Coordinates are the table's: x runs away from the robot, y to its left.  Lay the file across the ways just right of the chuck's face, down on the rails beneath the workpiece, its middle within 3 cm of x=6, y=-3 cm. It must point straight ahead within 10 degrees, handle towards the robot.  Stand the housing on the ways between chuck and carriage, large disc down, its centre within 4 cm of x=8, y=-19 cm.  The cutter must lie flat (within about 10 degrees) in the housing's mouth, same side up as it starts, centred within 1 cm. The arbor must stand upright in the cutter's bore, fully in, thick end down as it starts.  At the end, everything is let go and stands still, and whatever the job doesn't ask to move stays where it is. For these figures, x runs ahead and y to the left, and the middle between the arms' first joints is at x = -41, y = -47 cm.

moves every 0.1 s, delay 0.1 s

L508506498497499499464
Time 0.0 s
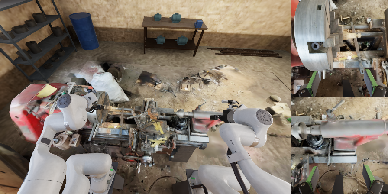C551 R632685352502588548600501494088e610643204 L413684370503587549600500494088e422641219

L515512496494499499464
L533525491488497498465
L548535489483496496479
L559548488479496495494
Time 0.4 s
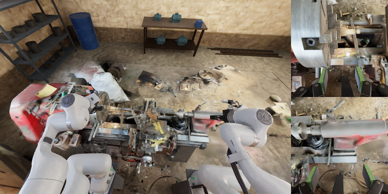C551 R632685352502588548600501494088e610643204 L417688367502590543600499496055e422640220

L562556488477495495500
L552568491479495495500
L541576493481495496500
L528583497484495497500
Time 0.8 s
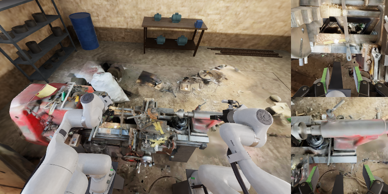C551 R632685352502588548600501494088e610643204 L433705362503597524600497501052e422633227

L520587499487495497500
L517589500489496497500
L517589499490496497500
L518585498492496498500
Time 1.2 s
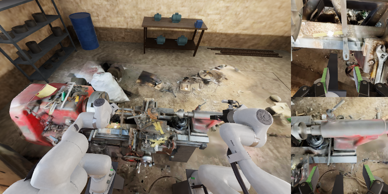C551 R632685352502588548600501494088e610643204 L437731361503599511600496505052e423624243

L519581497494497498500
L518570497495498498500
L517560497497498498500
L514545498498498499500
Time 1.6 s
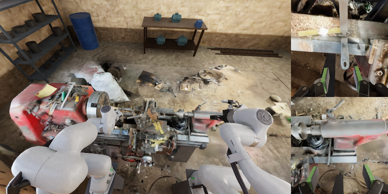C551 R632685352502588548600501494088e610643204 L441754360504600506600496507052e424616264

L512533498
L509519499
L507508500
L506501501
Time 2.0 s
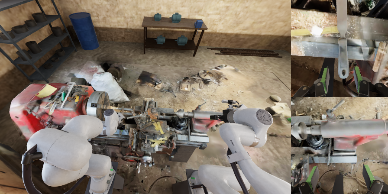C551 R632685352502588548600501494088e610643204 L443764358503600504600496508052e426615278

L506498502
L506498502
L506498502
L505498501
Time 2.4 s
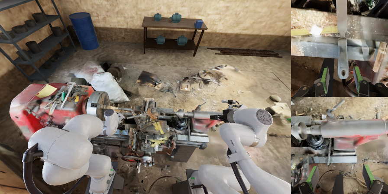C551 R632685352502588548600501494088e610643204 L443765358504600504600496508052e426615279

L505498501
L504498501
L504498501
L504498501
L504498501
L504498501
L503498501
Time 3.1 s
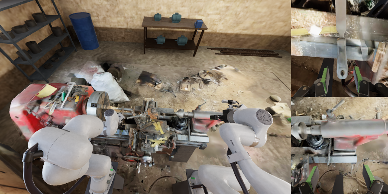C551 R632685352502588548600501494088e610643204 L444765358504600504600496508052e426615279

L502499501
hold
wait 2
L500507502
L499514503500501500500
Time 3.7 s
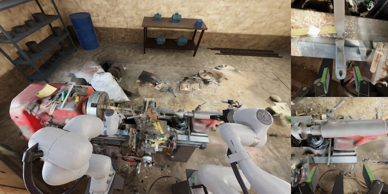C551 R632685352502588548600501494088e610643204 L444764359504600505599495509052e426615280

L499523504
L499531503
L499532503
L499529503498502500500
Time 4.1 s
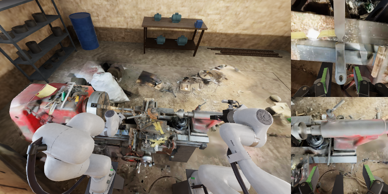C551 R632685352502588548600501494088e610643204 L444768360504600506599495509052e427615285

L499521503498503500460
L499513503498503500460
L498508503499503500460
L497504502499503500463
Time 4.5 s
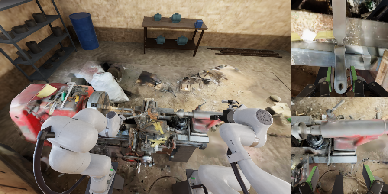C551 R632685352502588548600501494088e610643204 L445773360505600505599495509032e428616293

L497504501499503500473
L497504501499502500473
L497504501499502500473
L497504501
L497504501
L497504501
L497504501
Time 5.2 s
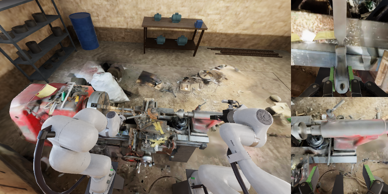C551 R632685352502588548600501494088e610643204 L445773360505600505599495509026e428616294

L497504501
L496504501
L496504500
L496504500
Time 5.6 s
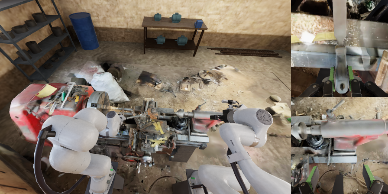C551 R632685352502588548600501494088e610643204 L445773361505600505600495507026e428616294

L496503499
L496503499
L496503498
L496503498
L494494498501500502490
L491485497503500503490
L480478497504501506490
L470472498506501509490
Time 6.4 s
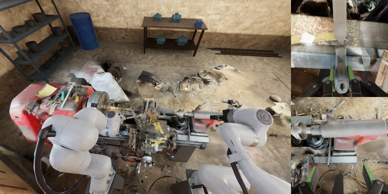C551 R632685352502588548600501494088e610643204 L445773361504600505600495506026e427616293

L455473500506501513490
L444478502506502515490
L442486501505502516490
L445493501504501515490
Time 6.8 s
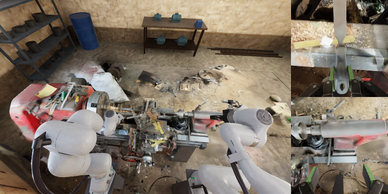C551 R632685352502588548600501494088e610643204 L436769363497600508600503503026e427615289

L457502500503500512490
L468509500503500509490
L481514501502500505490
L490517502
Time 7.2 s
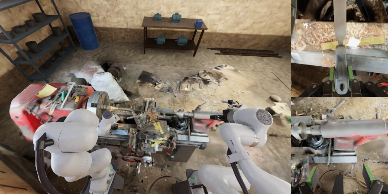C551 R632685352502588548600501494088e610643204 L421770364483598511599517501026e426616290

L497512505
L500506506
L501504502501499500521
L502503498500499501521
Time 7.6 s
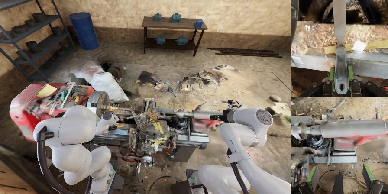C551 R632685352502588548600501494088e610643204 L418773365483598512598517501026e423616296

L500500500500500500521
L500500500500500500516
hold
hold
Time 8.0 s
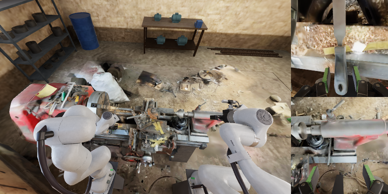C551 R632685352502588548600501494088e610643204 L419773366483598512599517501047e422617297

hold
hold
R499504501501495499460 L502490496
R498508502502491498460 L505480494499501499500
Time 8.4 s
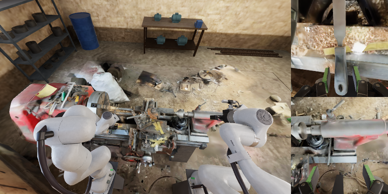C551 R632685352502588548600501494087e610643204 L419773366483598512599517501047e423616296

R497514503504482497460 L509466491498502500500
R496519504506475496471 L508453488499503502500
R494523504508469495488 L512440484500507502500
R492525504509465494493 L517433479500510500500
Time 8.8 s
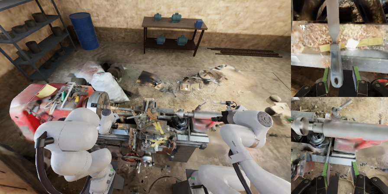C551 R632690354497587550599498511044e614643204 L422768365488599506599512498047e427616287

R490525503510462494500 L524426472499514497500
R489524502511461494500 L529422467499517494500
R488522502512459494500 L533420464499520493500
R488521502513458494500 L536419463499522492500
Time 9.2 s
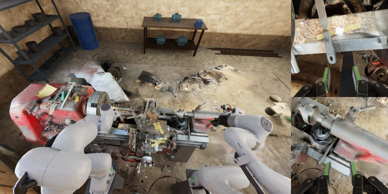C551 R632699356483584551588490546040e626644204 L429749359492600502598508483047e427618260

R487520502513457494500 L540421462499524493500
R487520503513457494500 L543424462499525494500
R487519503513457493500 L546429461500526497500
R489518504513456493500 L547432460501527498500
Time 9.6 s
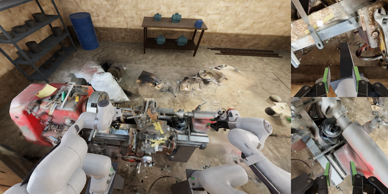C551 R629707356466581548560479577040e641647206 L441726348499600500591501459047e419628235

R491518505512457493500e556518525 L547434460501528499500
R493519505511457493500 L547435459501528500500
R493519505510458493500 L550438462501528501500
R494520505510458493500 L553441465501528501500
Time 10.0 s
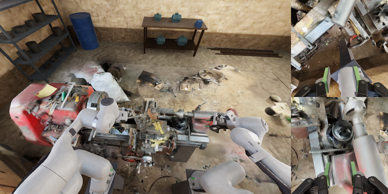C551 R627715358453579540520466592040e656651213 L456707336501600499575499434047e408635227

R494521504510460494500 L561451474501528501500
R494524504510461494500 L568460482500528502500
R489530504512465498500 L575473492499527502500
R483535504514468501500 L580482500497526503500
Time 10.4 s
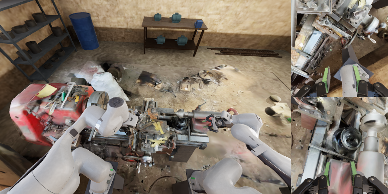C551 R624723359444578527481456588040e669654223 L474693327502600503551501414047e403634230

R474540502517475508500 L578491507497523503500
R466540503520482514500 L575497510497521502500
R459537502521490521500 L562512509497516502500
R451532500522494526500 L551524507498513501500
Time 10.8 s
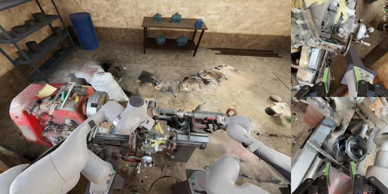C551 R620738360434572522463444574040e678661231 L497691326501600502528501404047e408625243

R449524500522497527500 L533534504499508501500
R449517502521499527500 L520538502499504501500
R455509509519502522500e516588492 L510532500
R462506516517505517500e512577498 L503526499
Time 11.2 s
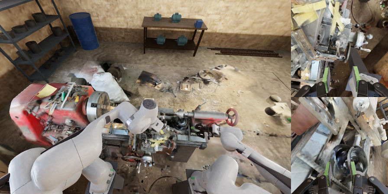C551 R609752359421553531475425562040e685677232 L508701327499600499519499402047e415619253

R471502525515510509500 L500515499
R479500530513513502500 L499506498
R484500530510514497500 L499501498
R487502526507514494500 L499499498
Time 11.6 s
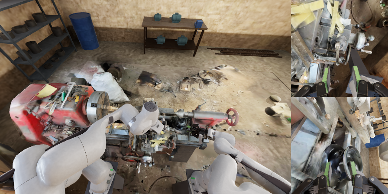C551 R603756366422541547486416552040e689690235 L509706327499600498518498402047e417618255

R489504518503511494500 L499499499
R492506509501508493500 L499499499
R496504501499504494500 L498499499
R499501496499502495500 L498499499
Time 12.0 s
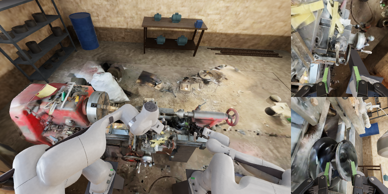C551 R600758374430541558489413548040e693686251 L509706327499600498518498402047e417618255

R500498494499501497500 L498499499
R500496494 L498499499
R498495494 L498499499
R497494494 L497499499
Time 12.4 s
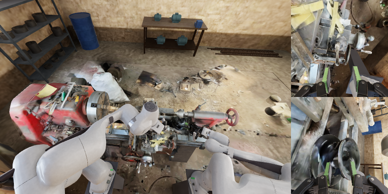C551 R601759375432544559486414549040e693681256 L509706327499600498518499402047e417618255

R496494494 L497499499
R496494494 L497499500
R496493494 L497498500
R496493494 L497498500
R496493494 L496498500
R496493494 L496498500
R496493494 L496498500
R497495494 L497498500
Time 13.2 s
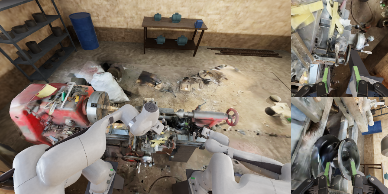C551 R601759374432544559487414549040e693681256 L509707327499600498518499402047e417618255

R499497495 L497498500
R501499497 L497498500
R502499499 L497498500
R502499499 L497499501
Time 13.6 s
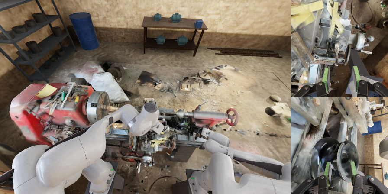C551 R600758373432544559487414549040e693680256 L509707327499600499518499402047e416619255

R502499500 L497499501
R501499500 L498499501
R501499500
hold
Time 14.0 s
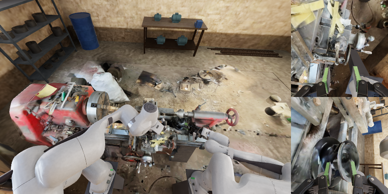C551 R600758373432544559487414549040e693679256 L509706327500600499519499402047e416619254

hold
R497502503499502501500 L497508502
R493506507498504501500 L494517504
R488511511497506501500 L492528506
R483516514496506500500 L492535507
R480519515494506500500 L494537505
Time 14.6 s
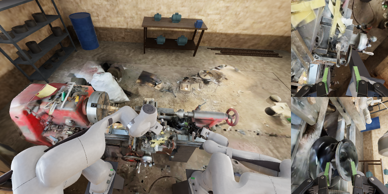C551 R599758375435542563492414550040e693679262 L507711328500600500520500402047e416619254

R481520517494505499500 L497537504
R485519516495505498500 L500531502
R490518516495505498500 L503526501499503501500
R495515511496503498500 L505517500499503501500
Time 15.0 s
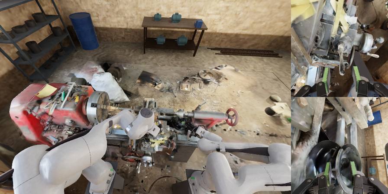C551 R593761378438544565496416554040e691675280 L505720329500600501521501402047e416618255

R499512508497501499500e496502516 L506511500499503501500
R502510506e499504506 L506506500499503500500
R504509505 L505504500
R502508504498501499460 L505504500498502501460
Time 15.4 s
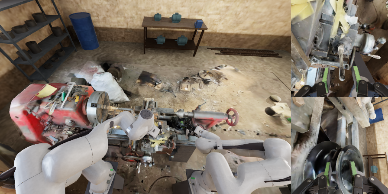C551 R592763380439545565497417555040e689674286 L505723329500600501521501402047e417618256

R501508504498501499460 L504504500498502501460
R501507504498501499461 L504504500498502501460
R500507503499500499478 L504504500498502501467
R500505504499500499487e500504503 L504504500498502501482
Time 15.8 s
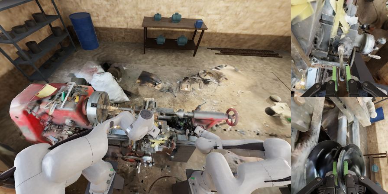C551 R593763380439546565497417556013e689674286 L505723329500600501521501402014e417618256

R500505504499500499487 L504504500498502501489
R500505504499500499487 L504504500498502501489
R500505504 L504504500498502501489
R500505504 L504504500
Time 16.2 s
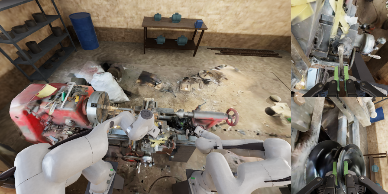C551 R593763380439546565497417556014e689674286 L505723329500600501520501402011e417618256

R500505504 L502504500
R500505504 L501504500
R500505504 L500504500
R500505504 L499504500
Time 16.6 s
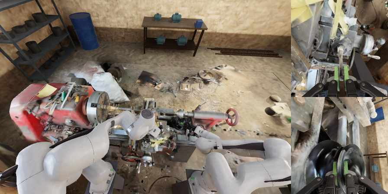C551 R593763380439546565497417556014e689674286 L506723329500600501519501402011e418618257

R500505504 L499504500
R500505504 L499504500
R500505504 L499504500
R500505504 L499504500
R500505504 L499504500
R500505504 L499504500
R500505504 L499504500
R497497505501500500490 L499493500
R494488506503499500490 L499483500
R493482508505500501490 L499470500
R492475509506500501490 L499458501
R491471511507500502490 L499443502
R490466512509500502490e505509491 L497433503
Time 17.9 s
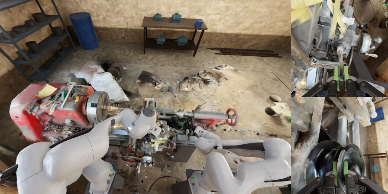C551 R593763380439546565497417556014e689674286 L507720328499600499519499402011e418618257

R489461513507502502490e502499494 L495428503
R488456514505503503490 L493428502
R487451515501505503490 L492439503503500500490
R487447515497507503490 L490451505504500500490
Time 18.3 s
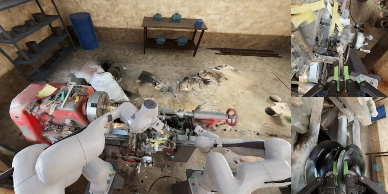C551 R592763380441548565498419559013e689672287 L509701328500600497519497402011e416618256

R487446513494507502490 L490467506504500501490
R487447511493507501490 L489478506504499501490
R486450510496504500490 L489485506503499501490
R485453509499503500490 L488487506503499501490
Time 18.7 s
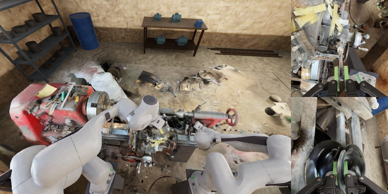C551 R592759381445556562505429570013e683661288 L509695328500600497518497402011e415619255

R485457511503501501490 L489487506503499501490
R486458515507501502490 L489487505503499501490
R487457520510501503490 L489487505503499501490
R488455525512501504490 L489487505503499501490
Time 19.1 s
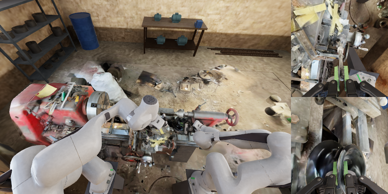C551 R591759377447564556504436577013e677650289 L509695328500600497519497402011e415619255

R489454528512501504490 L490486505503499501490
R489454529513501504490 L490486505503499501490
R489454529513501504490 L491487505503500501490
R489454529513501504490 L492489504503500501490
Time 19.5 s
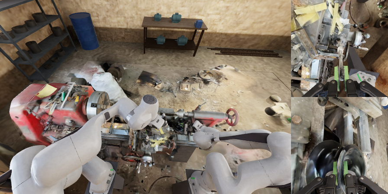C551 R591759376447564556504436577013e676650288 L508694328500600497519497402011e415619255

R489454529513501504490 L492490503503500500490
R489454529513501504490 L492490503503500500490
R489454529513501504490 L492490503503500500490
R489454529513501504490 L492490503503500500490
R489454529513501504490 L492491503
R489454529513501504490 L492491503
R489454529513501504490 L493492502
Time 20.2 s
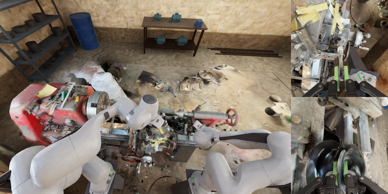C551 R591759376447564556504436577013e676650288 L508693329500600498519498402011e415619254

R489454529513501504490 L494494502
R489454529513501504490 L494495502
R489454529513501504490 L495496501
R489454529513501504490 L496497501
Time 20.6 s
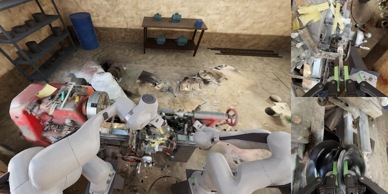C551 R591759376447564556504436577013e676650288 L507692329500600499519499402011e414619253

R489454529513501504490 L496497501
R489454529513501504490 L496497501
R489454529513501504490 L496497501
R489454529513501504490 L496497501
R487449529513501506490 L493486503
R485443529513500508490 L490475504501499501490
R485437528514500508490 L484454506501497500490
R484433528515499509490 L481436508501497500490
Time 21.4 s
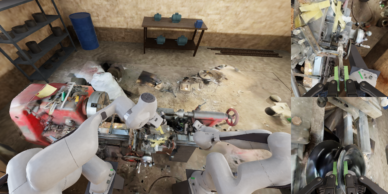C551 R591758376446564555504437577013e677649287 L505688329499600499519499402011e414620252

R486430528515500508490 L478423510501496500490
R487430527515500508490 L478417511500496499490
R489430526515500507490 L477417513500496499490
R490431525515499507490 L476418516500496500490
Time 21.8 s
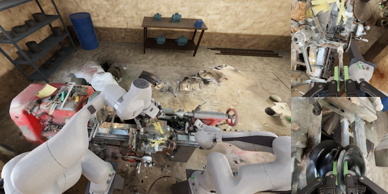C551 R590753377444562555505436577013e677648282 L497666331500600500523500403011e412620251

R491433524514499507490 L468428525500496500490
R492435523513498507490 L462436533499495500490
R493436523512498507490 L453456544498495500490
R493436523512497507490 L447471552497494501490
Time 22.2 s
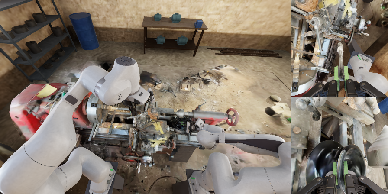C551 R590749375442562553504437578013e677646275 L484644336500600502529502404011e413620253

R495435524512497507490 L443487556497494501490
R496435525512498507490 L442496557498494501490
R498435525511498507490 L441503557498495501490
R499435526511499507490 L441507557498495500490
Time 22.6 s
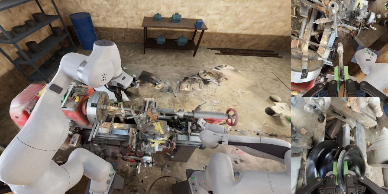C551 R591747373440563548501440580013e677645267 L463638352500600501535501406011e413618257

R499435527510498507490 L445510556499495500490
R499434528510499506490 L450512556500495500490
R498434529509498506490 L460512550500496501490
R497433530510499506490 L467511545500497501490
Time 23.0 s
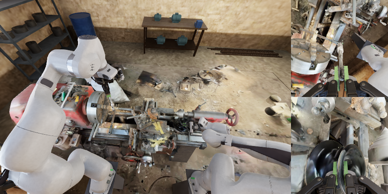C551 R592745370438566542498445583013e676643261 L444641365500600499541499409011e414617262

R496435532511500507490 L479509537
R495437535513501507490 L486506532501498501490
R494439536514501508490 L495504524
R494440536514501508490e519525488 L501502519
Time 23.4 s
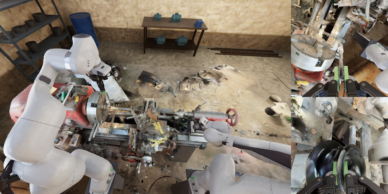C551 R593744368438568539496448585013e674642257 L435643373500600499544499410011e414616266

R493440536514501508490 L505502515
R494440537514502509490 L506502515
R495440537514502509490 L506502514
R495441537514502509490 L506502514
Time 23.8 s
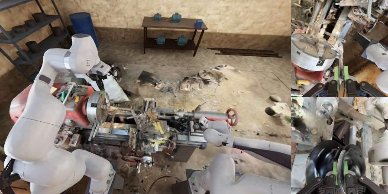C551 R593744368439569539495448585013e674642257 L434643374500600499545499411011e414616266

R495441537514502509490 L506502514
R495441537514502509490 L506502514
R495441537514502509490 L506502514
R495441537514502509490 L506502513
R495441537514502509490 L505502510
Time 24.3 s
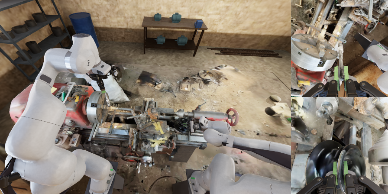C551 R593744368439569539495448585013e674642257 L434643376500600500545500410011e415616267

R495441537514502509490 L503501506
R495441537514502509490 L502499502
R495441537514502509490
R495441537514502509490
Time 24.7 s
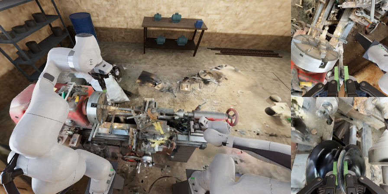C551 R593744368439569539495448585013e674642257 L435644378500600500544500410011e415616269

R495441537514501509490
R495441537514501509490
R495440537514502509490
R495440538515502509490
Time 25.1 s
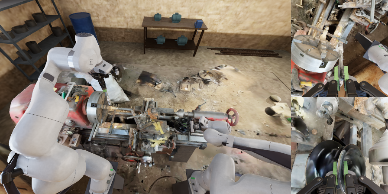C551 R593744368439569538495448585013e674642257 L435644378500600500544500410011e416616269

R495440537515502509490
R495440537515502509490
R495440537515502509490
R497438537514501508490
R498436537513500507490
R500433536512499506490
R500430534511498506490
R500427532511498506490
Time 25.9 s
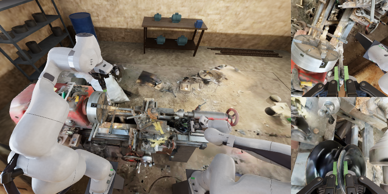C551 R593743368439571535492450586013e673641256 L436644378499600500544500410011e416616269

R500425530511499507490
R498423527510499507490
R497421524510500508490
R495419521510500509490
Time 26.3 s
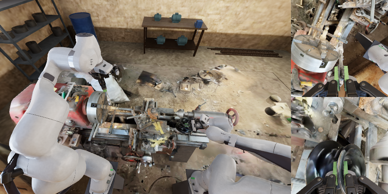C551 R595741366441575530487455588013e671640252 L436644378499600500544500410011e416616269

R494417519510500510490
R494415518510500511490
R494412517510500512490
R495410518510500514490e529551457
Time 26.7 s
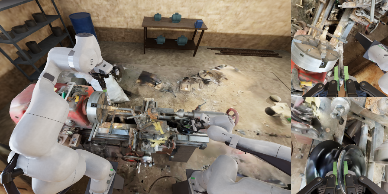C551 R596739361443579524484461591013e668639247 L436644378499600500544500410011e416616269

R496408518510499516490e532555458
R498407518511499517490
R500407517511499518490
R501408515511499518490
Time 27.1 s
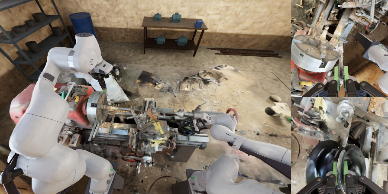C551 R596735358442580518482466592013e669641241 L436643377499600500544500410011e416616269

R501409514511499517490
R500409512510499517490
R498409511510499516490
R496409509509499516490
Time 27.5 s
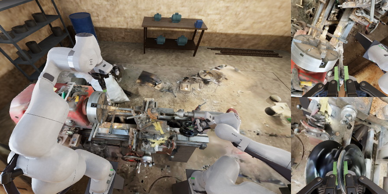C551 R599731354440579513481469593013e670645236 L435643377499600500544500410011e416616269

R494409507509499515490
R492409505509500515490
R489409503508500514490
R487409501508501514490
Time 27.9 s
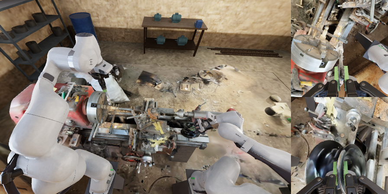C551 R600727350441580509478474594013e670647232 L435643377499600500544500410011e416616269

R485409500508501513490e517545473
R482408498508501513490
R479407497508501513490
R475407495508502514490
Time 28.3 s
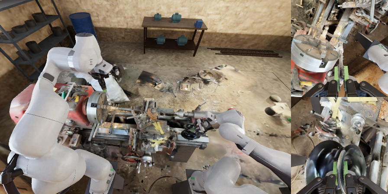C551 R598723346444583505477479595013e668648229 L435643377499600500544500410011e416616269

R473407493508502514490
R469408491508502514490
R467409490508502515490
R463409489508503515490
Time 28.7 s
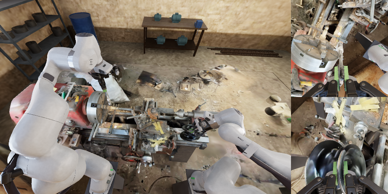C551 R592717341446584502478484596013e668649227 L435643377499600500544500410011e416616269

R461409488509503515490
R458407487508503515490
R455406487508503515490
R450404486508503515490
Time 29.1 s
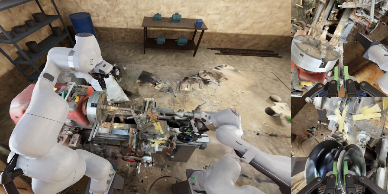C551 R583713336449586501481487597013e667649225 L436643377499600500544500410011e416616269

R446403486507503515490
R441401487507504515490
R438401488507504516490
R434401489507505516490
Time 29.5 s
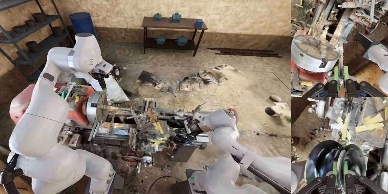C551 R571708330452588501485490598013e666647227 L436643377499600500544500410011e416616269

R431402491507505516490
R427403492506506515490
R423404493506506514490
R423405495506505514490
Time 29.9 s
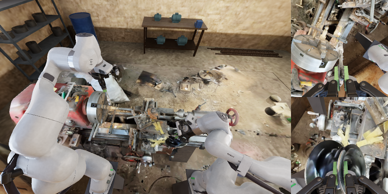C551 R556703325452588504492490599013e666644231 L436643377499600500544500410011e416616269

R424404497506504514490
R431404498506503515490
R437404498506502516490
R451406500507501516490
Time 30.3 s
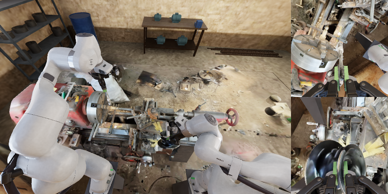C551 R541701322455589507498491600013e660636237 L436644377499600500544500410011e416616269

R462407502507500517490
R471408503507499517490
R475409503507499518490
R476409503507499518490
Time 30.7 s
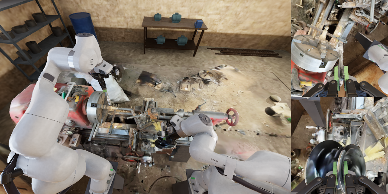C551 R537701322456590508499491600013e656632240 L436644377499600500544500410011e416616269

R476409503507498518490
R476409503507498518490
R476409503507498518490
R473408505509500517490
R470407507511502517490
R459404507513504516490
R451401507514505515490
R439399506513506515490
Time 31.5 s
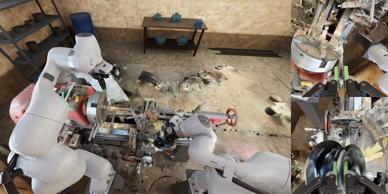C551 R534699321456589511502489599013e655631240 L436644377499600500544500410011e415616269

R431396505513506514490
R422396503512506515490
R417396501511505515490
R413398500509505515490
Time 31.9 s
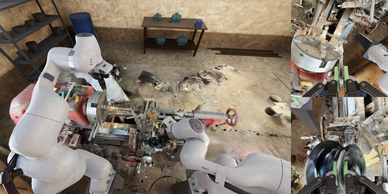C551 R522696321459589519510484598013e646625241 L436644377499600500544500410011e415616269

R412400499508504515490
R410403500508505515490
R409405501509505515490
R410409503510506515490
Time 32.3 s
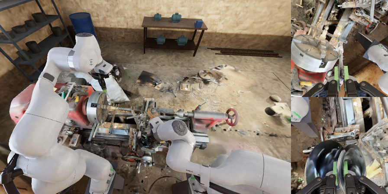C551 R504694320461590522518484597013e631619247 L436644377499600500544500410011e415616269

R410412504510506515490
R412416506510507514490
R413418507510507513490
R415420509510508513490
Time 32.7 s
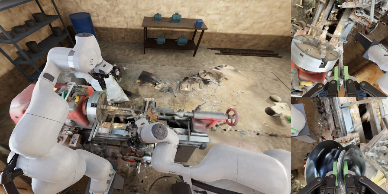C551 R486696321465590527527481595013e614616254 L436644377499600500544500410011e415616269

R415422511511508512490
R417423514511508512490
R419425516511508511490
R422426521511509511490
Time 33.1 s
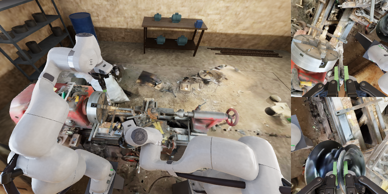C551 R469701323470589534537478590013e599616266 L436644377499600500544500410011e415616269

R424426526511509511490
R427426532512509512490
R430426536513509512490
R434426539515510512490
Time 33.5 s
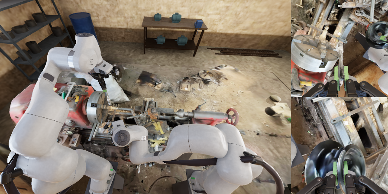C551 R455708330475588540546474585013e585622282 L436644377499600500544500410011e415616269

R438425541516510511490
R444424544517510511490
R449421546518510510490
R454419549519510510490
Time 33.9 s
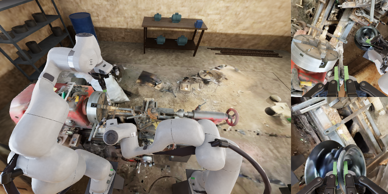C551 R444716341480585548555469578013e571632292 L436644377499600500544500410011e415616269

R459416551520510509490e475519499
R463413549520509509490e479517497
R467411546519508508490
R471408539517507507490
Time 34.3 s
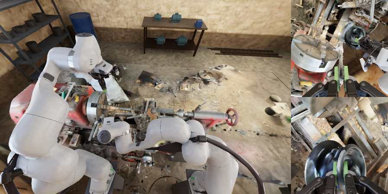C551 R438723354486581557563462568013e562642297 L436644377499600500544500410011e415616269

R474405534517506506490
R477400523515503507490
R480396514514501507490
R482394508513500508490
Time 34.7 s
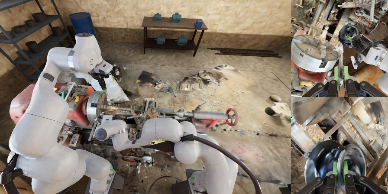C551 R435727363491579561566459563013e556650300 L436644377499600500544500410011e415616269

R485392506514499507490
R487392506514499507490
R488393506514499507490
R488394507513499507490
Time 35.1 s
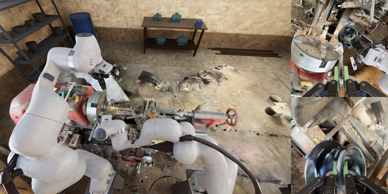C551 R434726363491578561567459562013e555651300 L436644377499600500544500410011e415616269

R489394508513499506490
R489394508513499506490
R487396510514500507490
R485398513516501507490
R483402520518503507490
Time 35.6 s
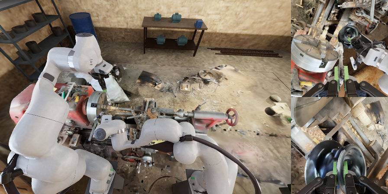C551 R434726363491578562567459562013e555652300 L436644377499600500544500410011e415616269

R482406527519504507490
R482409534520506506490
R482411539521507505490
R484412541521507504490
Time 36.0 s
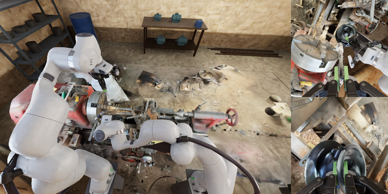C551 R434729368495574567570455555013e552656300 L436644377499600500544500410011e415616269

R485411541521507504490
R487410539521506504490
R489409537521506503490
R491405534521506503490
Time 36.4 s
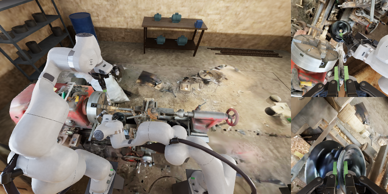C551 R435736378502569572573449546013e547665301 L436644377499600500544500410011e415616269

R493402532521506502490
R494400530522506502490
R495399529522506502490
R496400528522505502490
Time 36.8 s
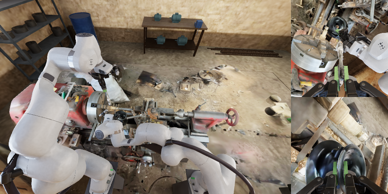C551 R438741385508565576574445539013e544672301 L436644377499600500544500410011e415616269

R496401527522505502490
R497401526522505501490
R498401526522505501490
R498401524522504501490
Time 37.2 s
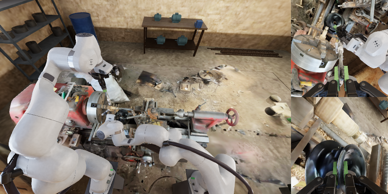C551 R442745392514559580575441530013e542679301 L436644377499600500544500410011e415616269

R498400522522504501490
R498399521521503500490
R498398520521503500490
R497396519520502500490
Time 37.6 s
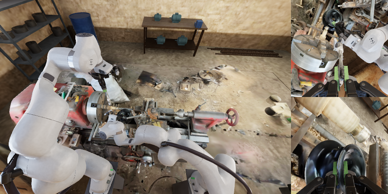C551 R446750396518554582575438524013e542683302 L436644377499600500544500410011e415616269

R496395517519502500490
R493391514518501500490
R490388511517500500490
R488386509517500500490
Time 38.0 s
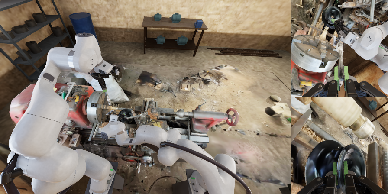C551 R449753399521552583575437521013e542685303 L436644377499600500544500410011e415616269

R487385509516500501490
R487386509516500501490
R487386509516500501490
R487386509516500501490
R487386509516500501490
R489390508516498500490
R490394508516497500490
R491398507516495500490
R491401507516494500490
R490402507515493498490
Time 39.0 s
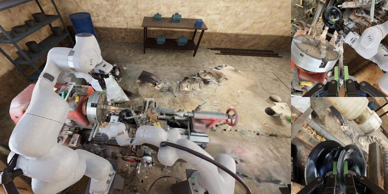C551 R449756398520551584574436521013e542684303 L436644377499600500544500410011e415616269

R490401508515493495490
R488402508515492492490
R486405508515491489490
R484412508514490487490
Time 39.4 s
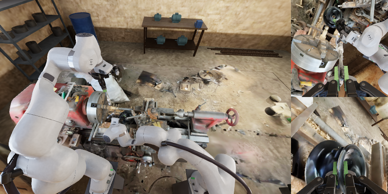C551 R449759397518550585571434525013e542683303 L436644377499600500544500410011e415616269

R483418507513490486490
R483423507513491486490
R482429508512491487490
R482436508510492490490
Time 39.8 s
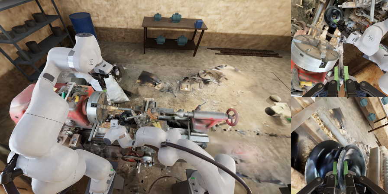C551 R449762395517547586559425530013e542683302 L436644377499600500544500410011e415616269

R483444507508494492490
R484453507506495495490
R486463506503496498490
R488473507502498499490
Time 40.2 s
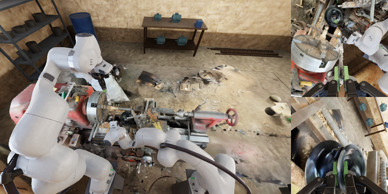C551 R449763395516545588551420532013e541684302 L436644377499600500544500410011e415616269

R490483507
R491488508
R492493508
R492493508
R492493508
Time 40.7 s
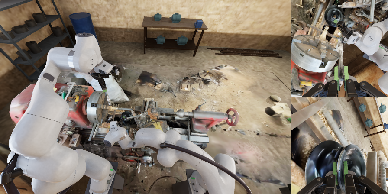C551 R449763395516545588550420532013e541685301 L436644377499600500544500410011e415616269

R492493508
R492493508
R492493508
R492493508
R492493508
R492493508
R492485503
R492477498
R491473498500500501534
R489469498500500501534
R489469498500500501534
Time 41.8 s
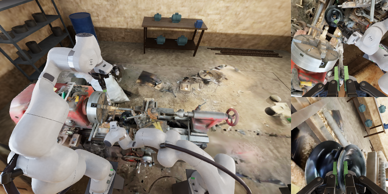C551 R449763395516545588550419532013e541685301 L436644377499600500544500410011e415616269

R489468498500500501522
R487463488500499501509
R486458478
R485451465500499502540
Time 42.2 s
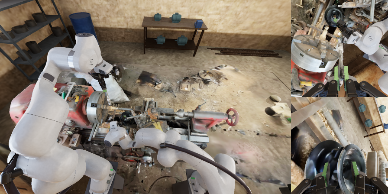C551 R449763394516545588550419532047e541684301 L436644377499600500544500410011e415616269

R485445454500498502540
R491441448499494507540
R497441446498489511527
R504442446497483516513
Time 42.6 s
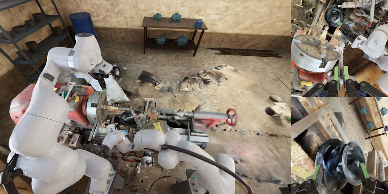C551 R445760384511546588550421535081e542677298 L436644377499600500544500410011e415616269

R510442447497479518500
R521442443496479520500
R530442439495480522500
R542440433494486523500
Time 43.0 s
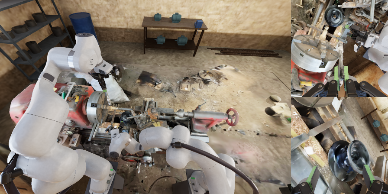C551 R444755370485549586555432548088e550656296 L436644377499600500544500410011e415616269

R551439429494492524500
R559438430494500524500
R562438431494506524500
R563439435494509524500
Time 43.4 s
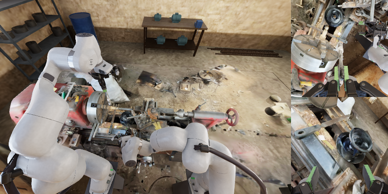C551 R458749350469551580566451557088e564637289 L436644377499600500544500410011e415616269

R564440439495510524500
R569445448498511525500
R575449455500512525500
R576456464502511525500
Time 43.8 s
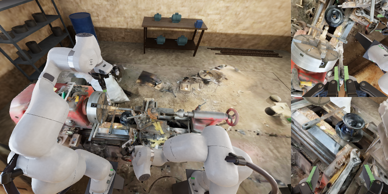C551 R474744332465552578578469555088e577625280 L436644377499600500544500410011e415616269

R575460471503510524500
R565463479504508522500
R555464483505506521500
R538468490506504518500
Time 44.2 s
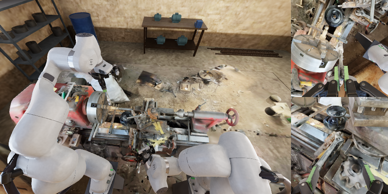C551 R501744320466547581589488544088e591618269 L436644377499600500544500410011e415616269

R525472494506503516500
R506482503506501512500
R492491509506500510500
R483494512505499508500
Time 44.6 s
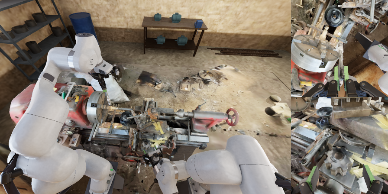C551 R513746318465542584592496540088e596617266 L436644377499600500544500410011e415616269

R479500512504499506500
R479496511503500504500
R478490509503500504500
R476483507504500505500
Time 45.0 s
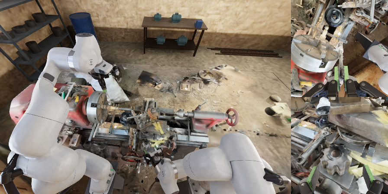C551 R514751320464541584591498541088e592618268 L436644377499600500544500410011e415616269

R476478506504500505500
R478477506504500505500
R478477506504500505500
R479477506504500505500
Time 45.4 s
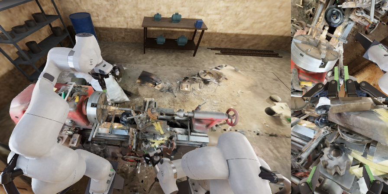C551 R513752320464541584591498541088e590618269 L436644377499600500544500410011e415616269

R479477506504500505500
R479477506504500505500
R479477506504500505500
R479477506504500505500
R482480504503500504500
R488486502502500502500
R495492500
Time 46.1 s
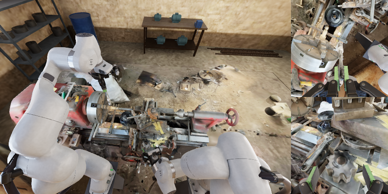C551 R509748322463538585592500540088e590618269 L436644377499600500544500410011e415616269

R499495500
R500495500
R500495500
R500495500
R500495500
R500495500
R500496500
R501496499
R501496499
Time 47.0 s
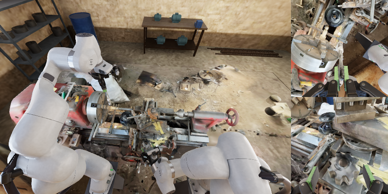C551 R508747322463537585592501540088e590618269 L436644377499600500544500410011e415616269

R501497499
R501497499
R502504500
R502511501500501499500
R503519502
R504527503499502499500
R501530506498502499500
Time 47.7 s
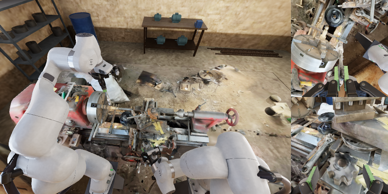C551 R509748323463537585592499540088e588619270 L436644377499600500544500410011e415616269

R497530510497502500500
R492525514498502500500
R489521518
R488518520
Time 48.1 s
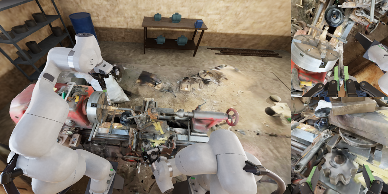C551 R509754326465538586592498538088e583621274 L436644377499600500544500410011e415616269

R488517520
R490516518
R491515516
R494513510
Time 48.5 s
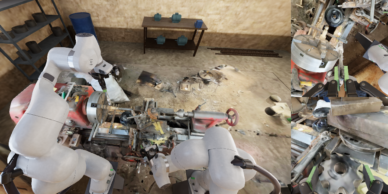C551 R506757332466538586593497538088e579624278 L436644377499600500544500410011e415616269

R496511505498500502500e493506513
R498509501498500502460e495504510
R499507499498500502460
R499506498498500502460
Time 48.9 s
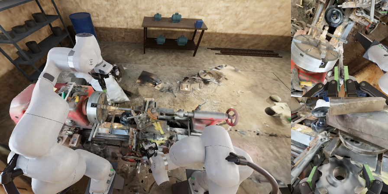C551 R505758334466538586593498538085e577625280 L436644377499600500544500410011e415616269

R499506497498500502460
R499506497498500502460
R499506497498500502460
R499506497
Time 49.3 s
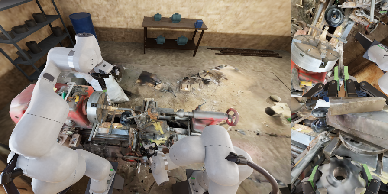C551 R505758334466538586593498538083e577625280 L436644377499600500544500410011e415616269

R499506497
R499506497
R499506497
R499506497
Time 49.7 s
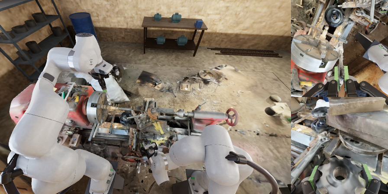C551 R505758334466538586593498538083e577625281 L436644377499600500544500410011e415616269

R499506497
R499506497
R499506497
R499506497
R499506497
R499506497
R499506497
R499496497
R499486497
R495475496
R492463495
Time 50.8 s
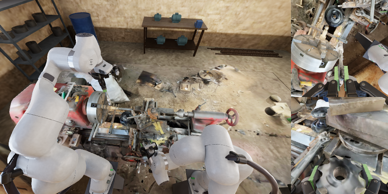C551 R505758334466539586593499537083e578625281 L436644377499600500544500410011e415616269

R475445493500501501490
R459427492502502501490
R437418496505503501490
R422417500507502502490
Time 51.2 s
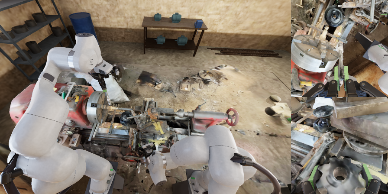C551 R499753332468543585594500535083e580623279 L436644377499600500544500410011e415616269

R414429508507501502490
R411444515507500502490
R415465531506499501490
R419481545506499500490
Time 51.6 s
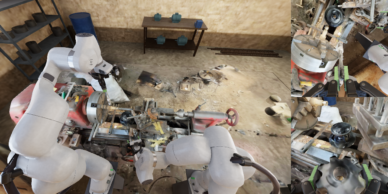C551 R476738335467539586593502535083e577625280 L436644377499600500544500410011e415616269

R429492563506501499490
R436496575507502500490
R450495578508506500490
R460492575508509500490
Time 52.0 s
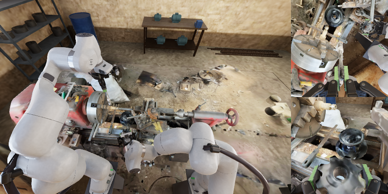C551 R460742352469538587594502533083e566635290 L436644377499600500544500410011e415616269

R470486561509511500490
R477480548509512500490
R482475532508510499490
R486472522507509499490
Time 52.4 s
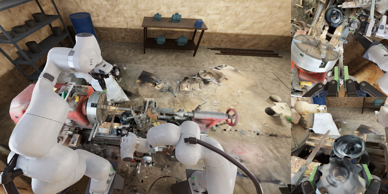C551 R455749371479534592598502522083e557647298 L436644377499600500544500410011e415616269

R488468512506505498490
R490465506506503498490
R491464502506501498490
R492463500506501498490
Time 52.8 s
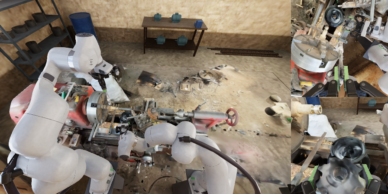C551 R454751375484533593599502516083e555652300 L436644377499600500544500410011e415616269

R493463499506501498490
R493464499505501498490
R492464499505501498490
R492464499505501498490
R492464499506500498490
R492464499506500498490
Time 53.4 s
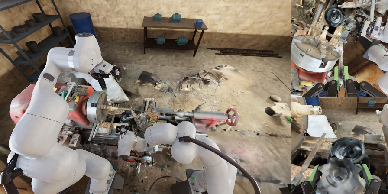C551 R454750376484533593599503516083e555652300 L436644377499600500544500410011e415616269

R492464499506500498490
R492464499506500498490
R492464499506500497490
R493467498505500498490
R497474498503500499490
R501481499
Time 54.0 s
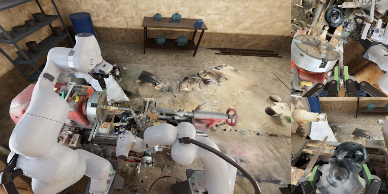C551 R452746376484531594599501516083e554652299 L436644377499600500544500410011e415616269

R504484501
R504485501
R504485501
R503485500
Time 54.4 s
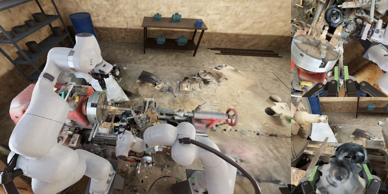C551 R451745376484530594599501516083e554651299 L436644377499600500544500410011e415616269

R503485499
R503486499
R503488499
R503489499
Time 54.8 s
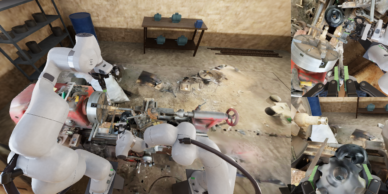C551 R451744376485530594599501516083e554651298 L436644377499600500544500410011e415616269

R503490499
R503491498
R503492498
R503493498
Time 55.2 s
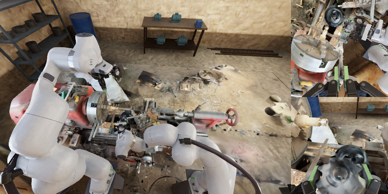C551 R451743376485530594599501516083e554651298 L436644377499600500544500410011e415616269

R504494498
R504494499
R504494499
R503495499
R503496498
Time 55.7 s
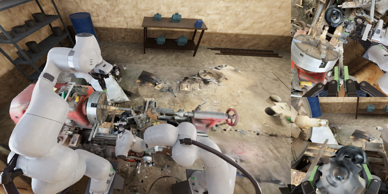C551 R452742376485530594599501516083e555650298 L436644377499600500544500410011e415616269

R503496498
R503497498
R504499506501503499490
R504502514502506498490
R504506527504511497490
R501511538505514497490
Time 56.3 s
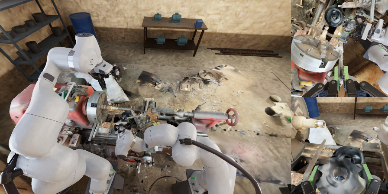C551 R454742378488529595599499512083e554651298 L436644377499600500544500410011e415616269

R498515543504516498490
R496519544502516499490
R496518544500517500490
R497516543499517500490
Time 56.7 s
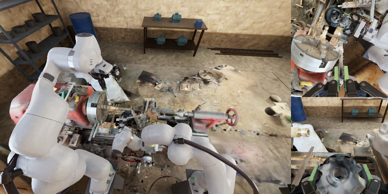C551 R457743388504526596600497497083e550658300 L436644377499600500544500410011e415616269

R497512540498516501490
R498511538498515501490
R499510531498512501490
R500511526498510501490
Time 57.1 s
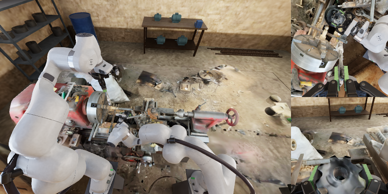C551 R458744398518528594598497482083e547669303 L436644377499600500544500410011e415616269

R499511519499506500490
R499511513499504500490
R499510509
R500509506
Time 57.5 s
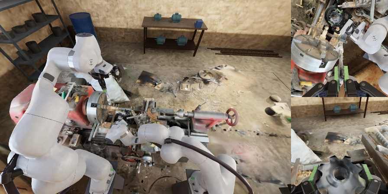C551 R458745402523529593597498476083e545675304 L436644377499600500544500410011e415616269

R500508505
R500508505
R500508505
R500508505
R500513506
R499518507498500499490
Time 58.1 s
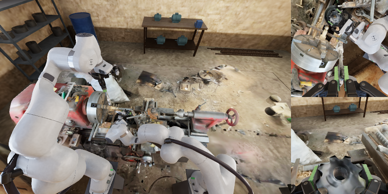C551 R458745402524530593597498476083e545676304 L436644377499600500544500410011e415616269

R499523507497500499490
R498524508496499500490
R497525508495499500490
R496524509495499501490
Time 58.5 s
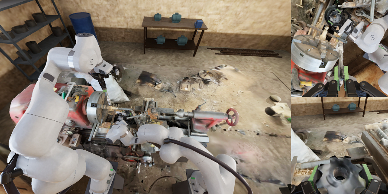C551 R458749403524531592597497475083e544678305 L436644377499600500544500410011e415616269

R496525509495499501490
R496525508495498501490
R497530505494498501490
R498534502493499501490
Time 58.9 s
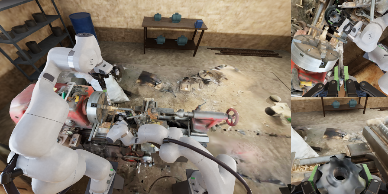C551 R458754403524533591597496476083e544681305 L436644377499600500544500410011e415616269

R500539501493499501490
R500545500492499501490
R500545500492499501490
R500545500492499501490
R500545500492499501490
R500545500492499501490
R500545500492499501490
R500545500492499502490
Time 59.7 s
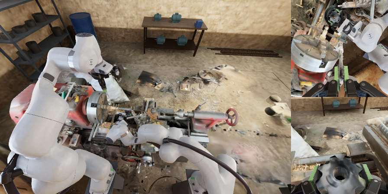C551 R458754403524534591597495476083e544681306 L436644377499600500544500410011e415616269

R500545500492499502490
R500545500492499502490
R503543499493499501514
R505541498494500501505
R507535490494500501505
R508529481494500501500
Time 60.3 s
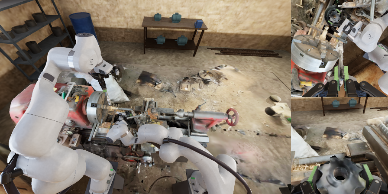C551 R458754403524534591597495476086e544681305 L436644377499600500544500410011e415616269

R507522472494499501500 L505511506
R507514465495499501500 L510521512
R504509458496492502500 L521541523500500498490
R502508452498487503500 L531557532
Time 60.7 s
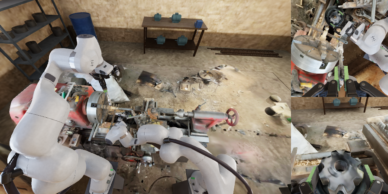C551 R456753398523535591597495478088e545678304 L436646379500600500544500410011e416616269

R497510448499479504500 L537570538499499498490
R493512446500474504500 L539577540499499498490
R498515450499474504500 L534578536
R504517454499476503500 L527576530
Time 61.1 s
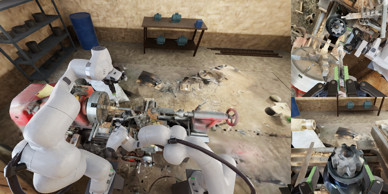C551 R450747386505532595600497496088e547665301 L447666388502600501542500409011e417615273

R509520464497481503500 L519574522
R512522472496486502500 L513572516
R513525482495491501500 L510564511
R512526489495494501500 L508558508
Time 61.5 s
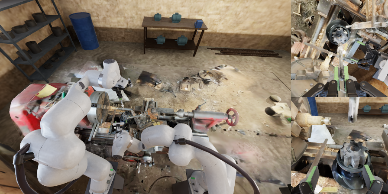C551 R448744376488529595599498513088e551655299 L452689395503600500542499409011e419615279

R511528493495496501500 L507544506
R509529494495497502500 L506533506
R508530495494497502500 L505518505
R508529495494497502500 L505508504
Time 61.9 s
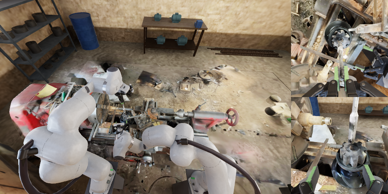C551 R449744375487529595599498514088e552654298 L453703396502600500542499409011e420615282

R508529495494497502500 L505502504
R508529495494497502500 L504501503
R508529495494497502500 L504501503
R508529495495497501500 L504501503
R508529495495497501500 L504501503
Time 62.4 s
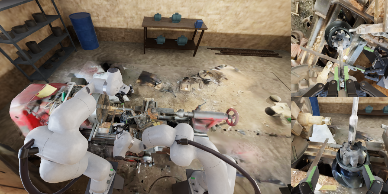C551 R449744375487529595599498515088e552654298 L453704396502600500543499409011e421615282

R508525496495498501500 L504501503
R505521496496498502500 L504501503
R504518496496498502500 L503501503
R504518496496498502500 L502501503
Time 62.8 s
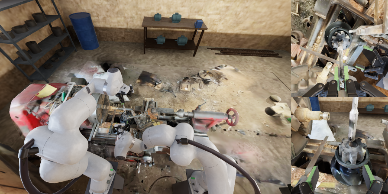C551 R450747375486530594599498515088e553654299 L454704396503600500543499410011e421615282

R504518496496498501500 L501501503
R504518496496498501500 L500500503
R504518496496498501500 L500499502
R504517496496498501500 L500498502
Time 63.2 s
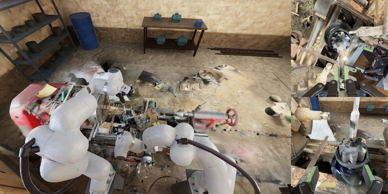C551 R450747375486530594599499516088e553654299 L454705397503600500544499410011e421615283

R504517496496498501500 L500498501
R504515497497499501500
R503512498
R503511497
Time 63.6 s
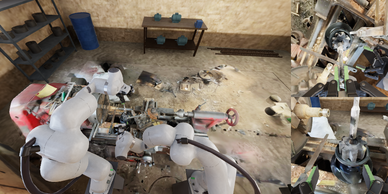C551 R450748375485532594599499516088e553654299 L454704397503600500544499410011e421615283

R502511497
R502511497
R502511497
R502511497
R502511497
R502509498
R502507500
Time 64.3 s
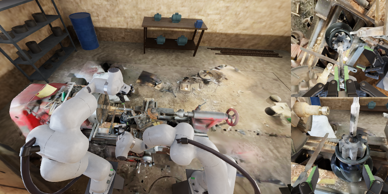C551 R451750374484533593599500517088e553654299 L454704397503600500544499410011e421615283

R501504500
R500502500
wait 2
L499503499
L499505499
L500508499
L500510498500500499490
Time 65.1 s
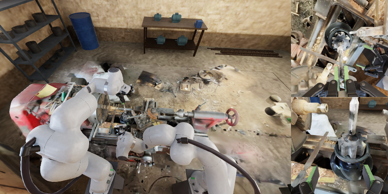C551 R451751374484533593599500517088e553654299 L454704397503600500544499410011e421615283

L500512498
L499513498
L499510499
L499508499
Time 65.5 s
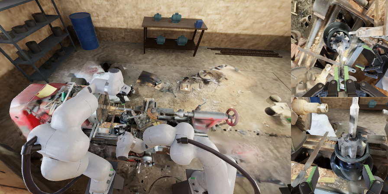C551 R451751374484533593599500517088e553654299 L455707397503600498544497410011e422615284

L499505499
L499504499
L499504499
L499504499
L499504499
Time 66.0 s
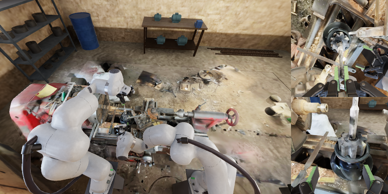C551 R451751374484533593599500517088e553654299 L455707397503600498544497410011e422615284

L498504499
L498502498
L498500498
L498498498
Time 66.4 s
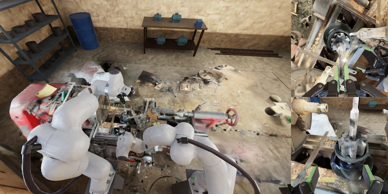C551 R451751374484533593599500517088e553654299 L455709397503600499544498410011e422615284

L498497498
L498497498
L498498498
L498498498
L499499499
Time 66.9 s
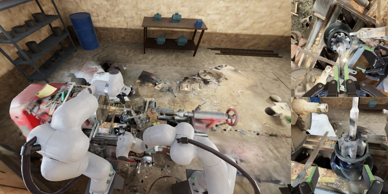C551 R451751374484533593599500517088e553654299 L454708397503600500544498410011e421615284

hold
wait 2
L499507500
L499513501
L499520501
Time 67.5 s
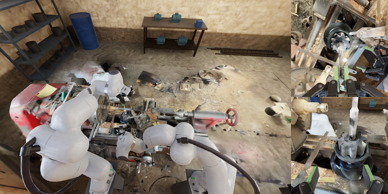C551 R451751374484533593599500517088e553654299 L454709397504600500544499410011e421615283

L498526501
L498530501500500499490
L498532501
L498530502
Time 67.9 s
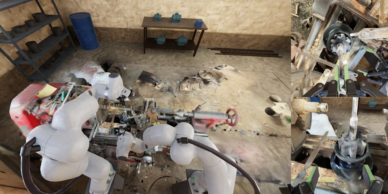C551 R451751374484533593599500517088e553654299 L454714396505600502544499410011e421615284

L498527502
L499519502
L499513502
L499508502
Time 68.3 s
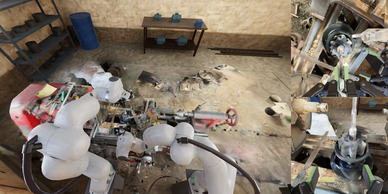C551 R451751374484533593599500517088e553654299 L454721396505600502544500410011e422615285

L499505502
L500505502
L500503502
L500502501
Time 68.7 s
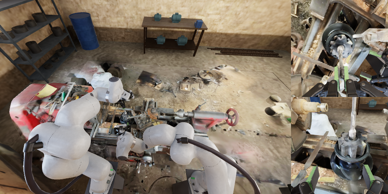C551 R451751374484533593599500517088e553654299 L454722396505600502544499410011e422615286

L500502501
L500502501
L500502501499500500534
L500502501499500500534
L500502501499501500534
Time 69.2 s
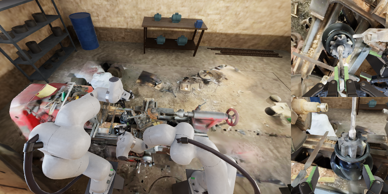C551 R451751374484533593599500517088e553654299 L454722396505600502544499410015e422615286

L501502501499501500525
L501502501499500500513
L501502501
L501502501
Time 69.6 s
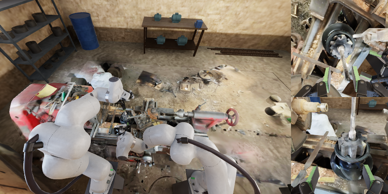C551 R451751374484533593599500517088e553654299 L454722396505600502544499410045e422615286

L500502501
L500502501
L500502501
L501502501
L501502501
L501502501
L501502501
L501502501
L501489501
L501476502
L501454501
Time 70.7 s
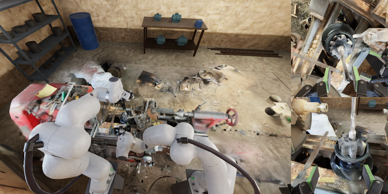C551 R451751374484533593599500517088e553654299 L454722396505600501544499410045e422615286

L500438500
L500433498
L499435496
L499450496
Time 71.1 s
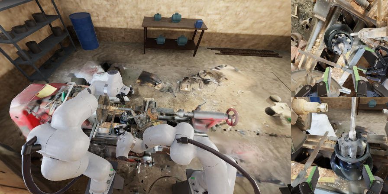C551 R451751374484533593599500517088e553654299 L454706398506600500543498410045e421615284

L499463496
L499479496
L499489497
L499495496
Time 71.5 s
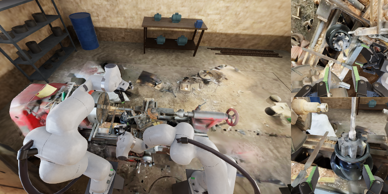C551 R451751374484533593599500517088e553654299 L454696398506600501543498410045e420615281

L499496496
L499496496
L499496496
L499496496
L499496497
L499496497
L499496497
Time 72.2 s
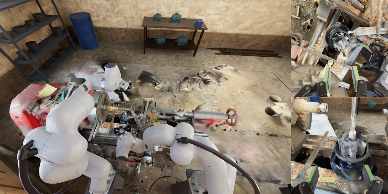C551 R451751374484533593599500517088e553654299 L454696397506600500543498410045e420615281

L498497497
L498497498
L498497498
L498497498
L498497498
L498497498
L498497498
L498498498
L498499499
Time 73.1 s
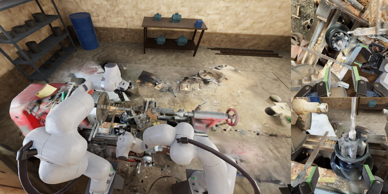C551 R451751374484533593599500517088e553654299 L454695397506600500544498410045e420615281

L497500500
L497501500
L497502500
L497502500
L497502500
L497502500
L497502500
L497502500
L498502500
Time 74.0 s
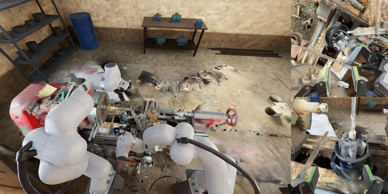C551 R451751374484533593599500517088e553654299 L454694397506600501544498410045e420615280

L499502500
hold
hold
hold
hold
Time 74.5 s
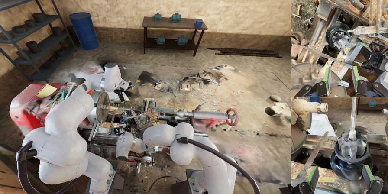C551 R451751374484533593599500517088e553654299 L454695397505600501544498410045e420615280

hold
hold
hold
hold
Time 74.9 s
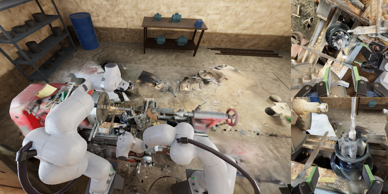C551 R451751374484533593599500517088e553654299 L454695396505600501544498410045e420615280

done
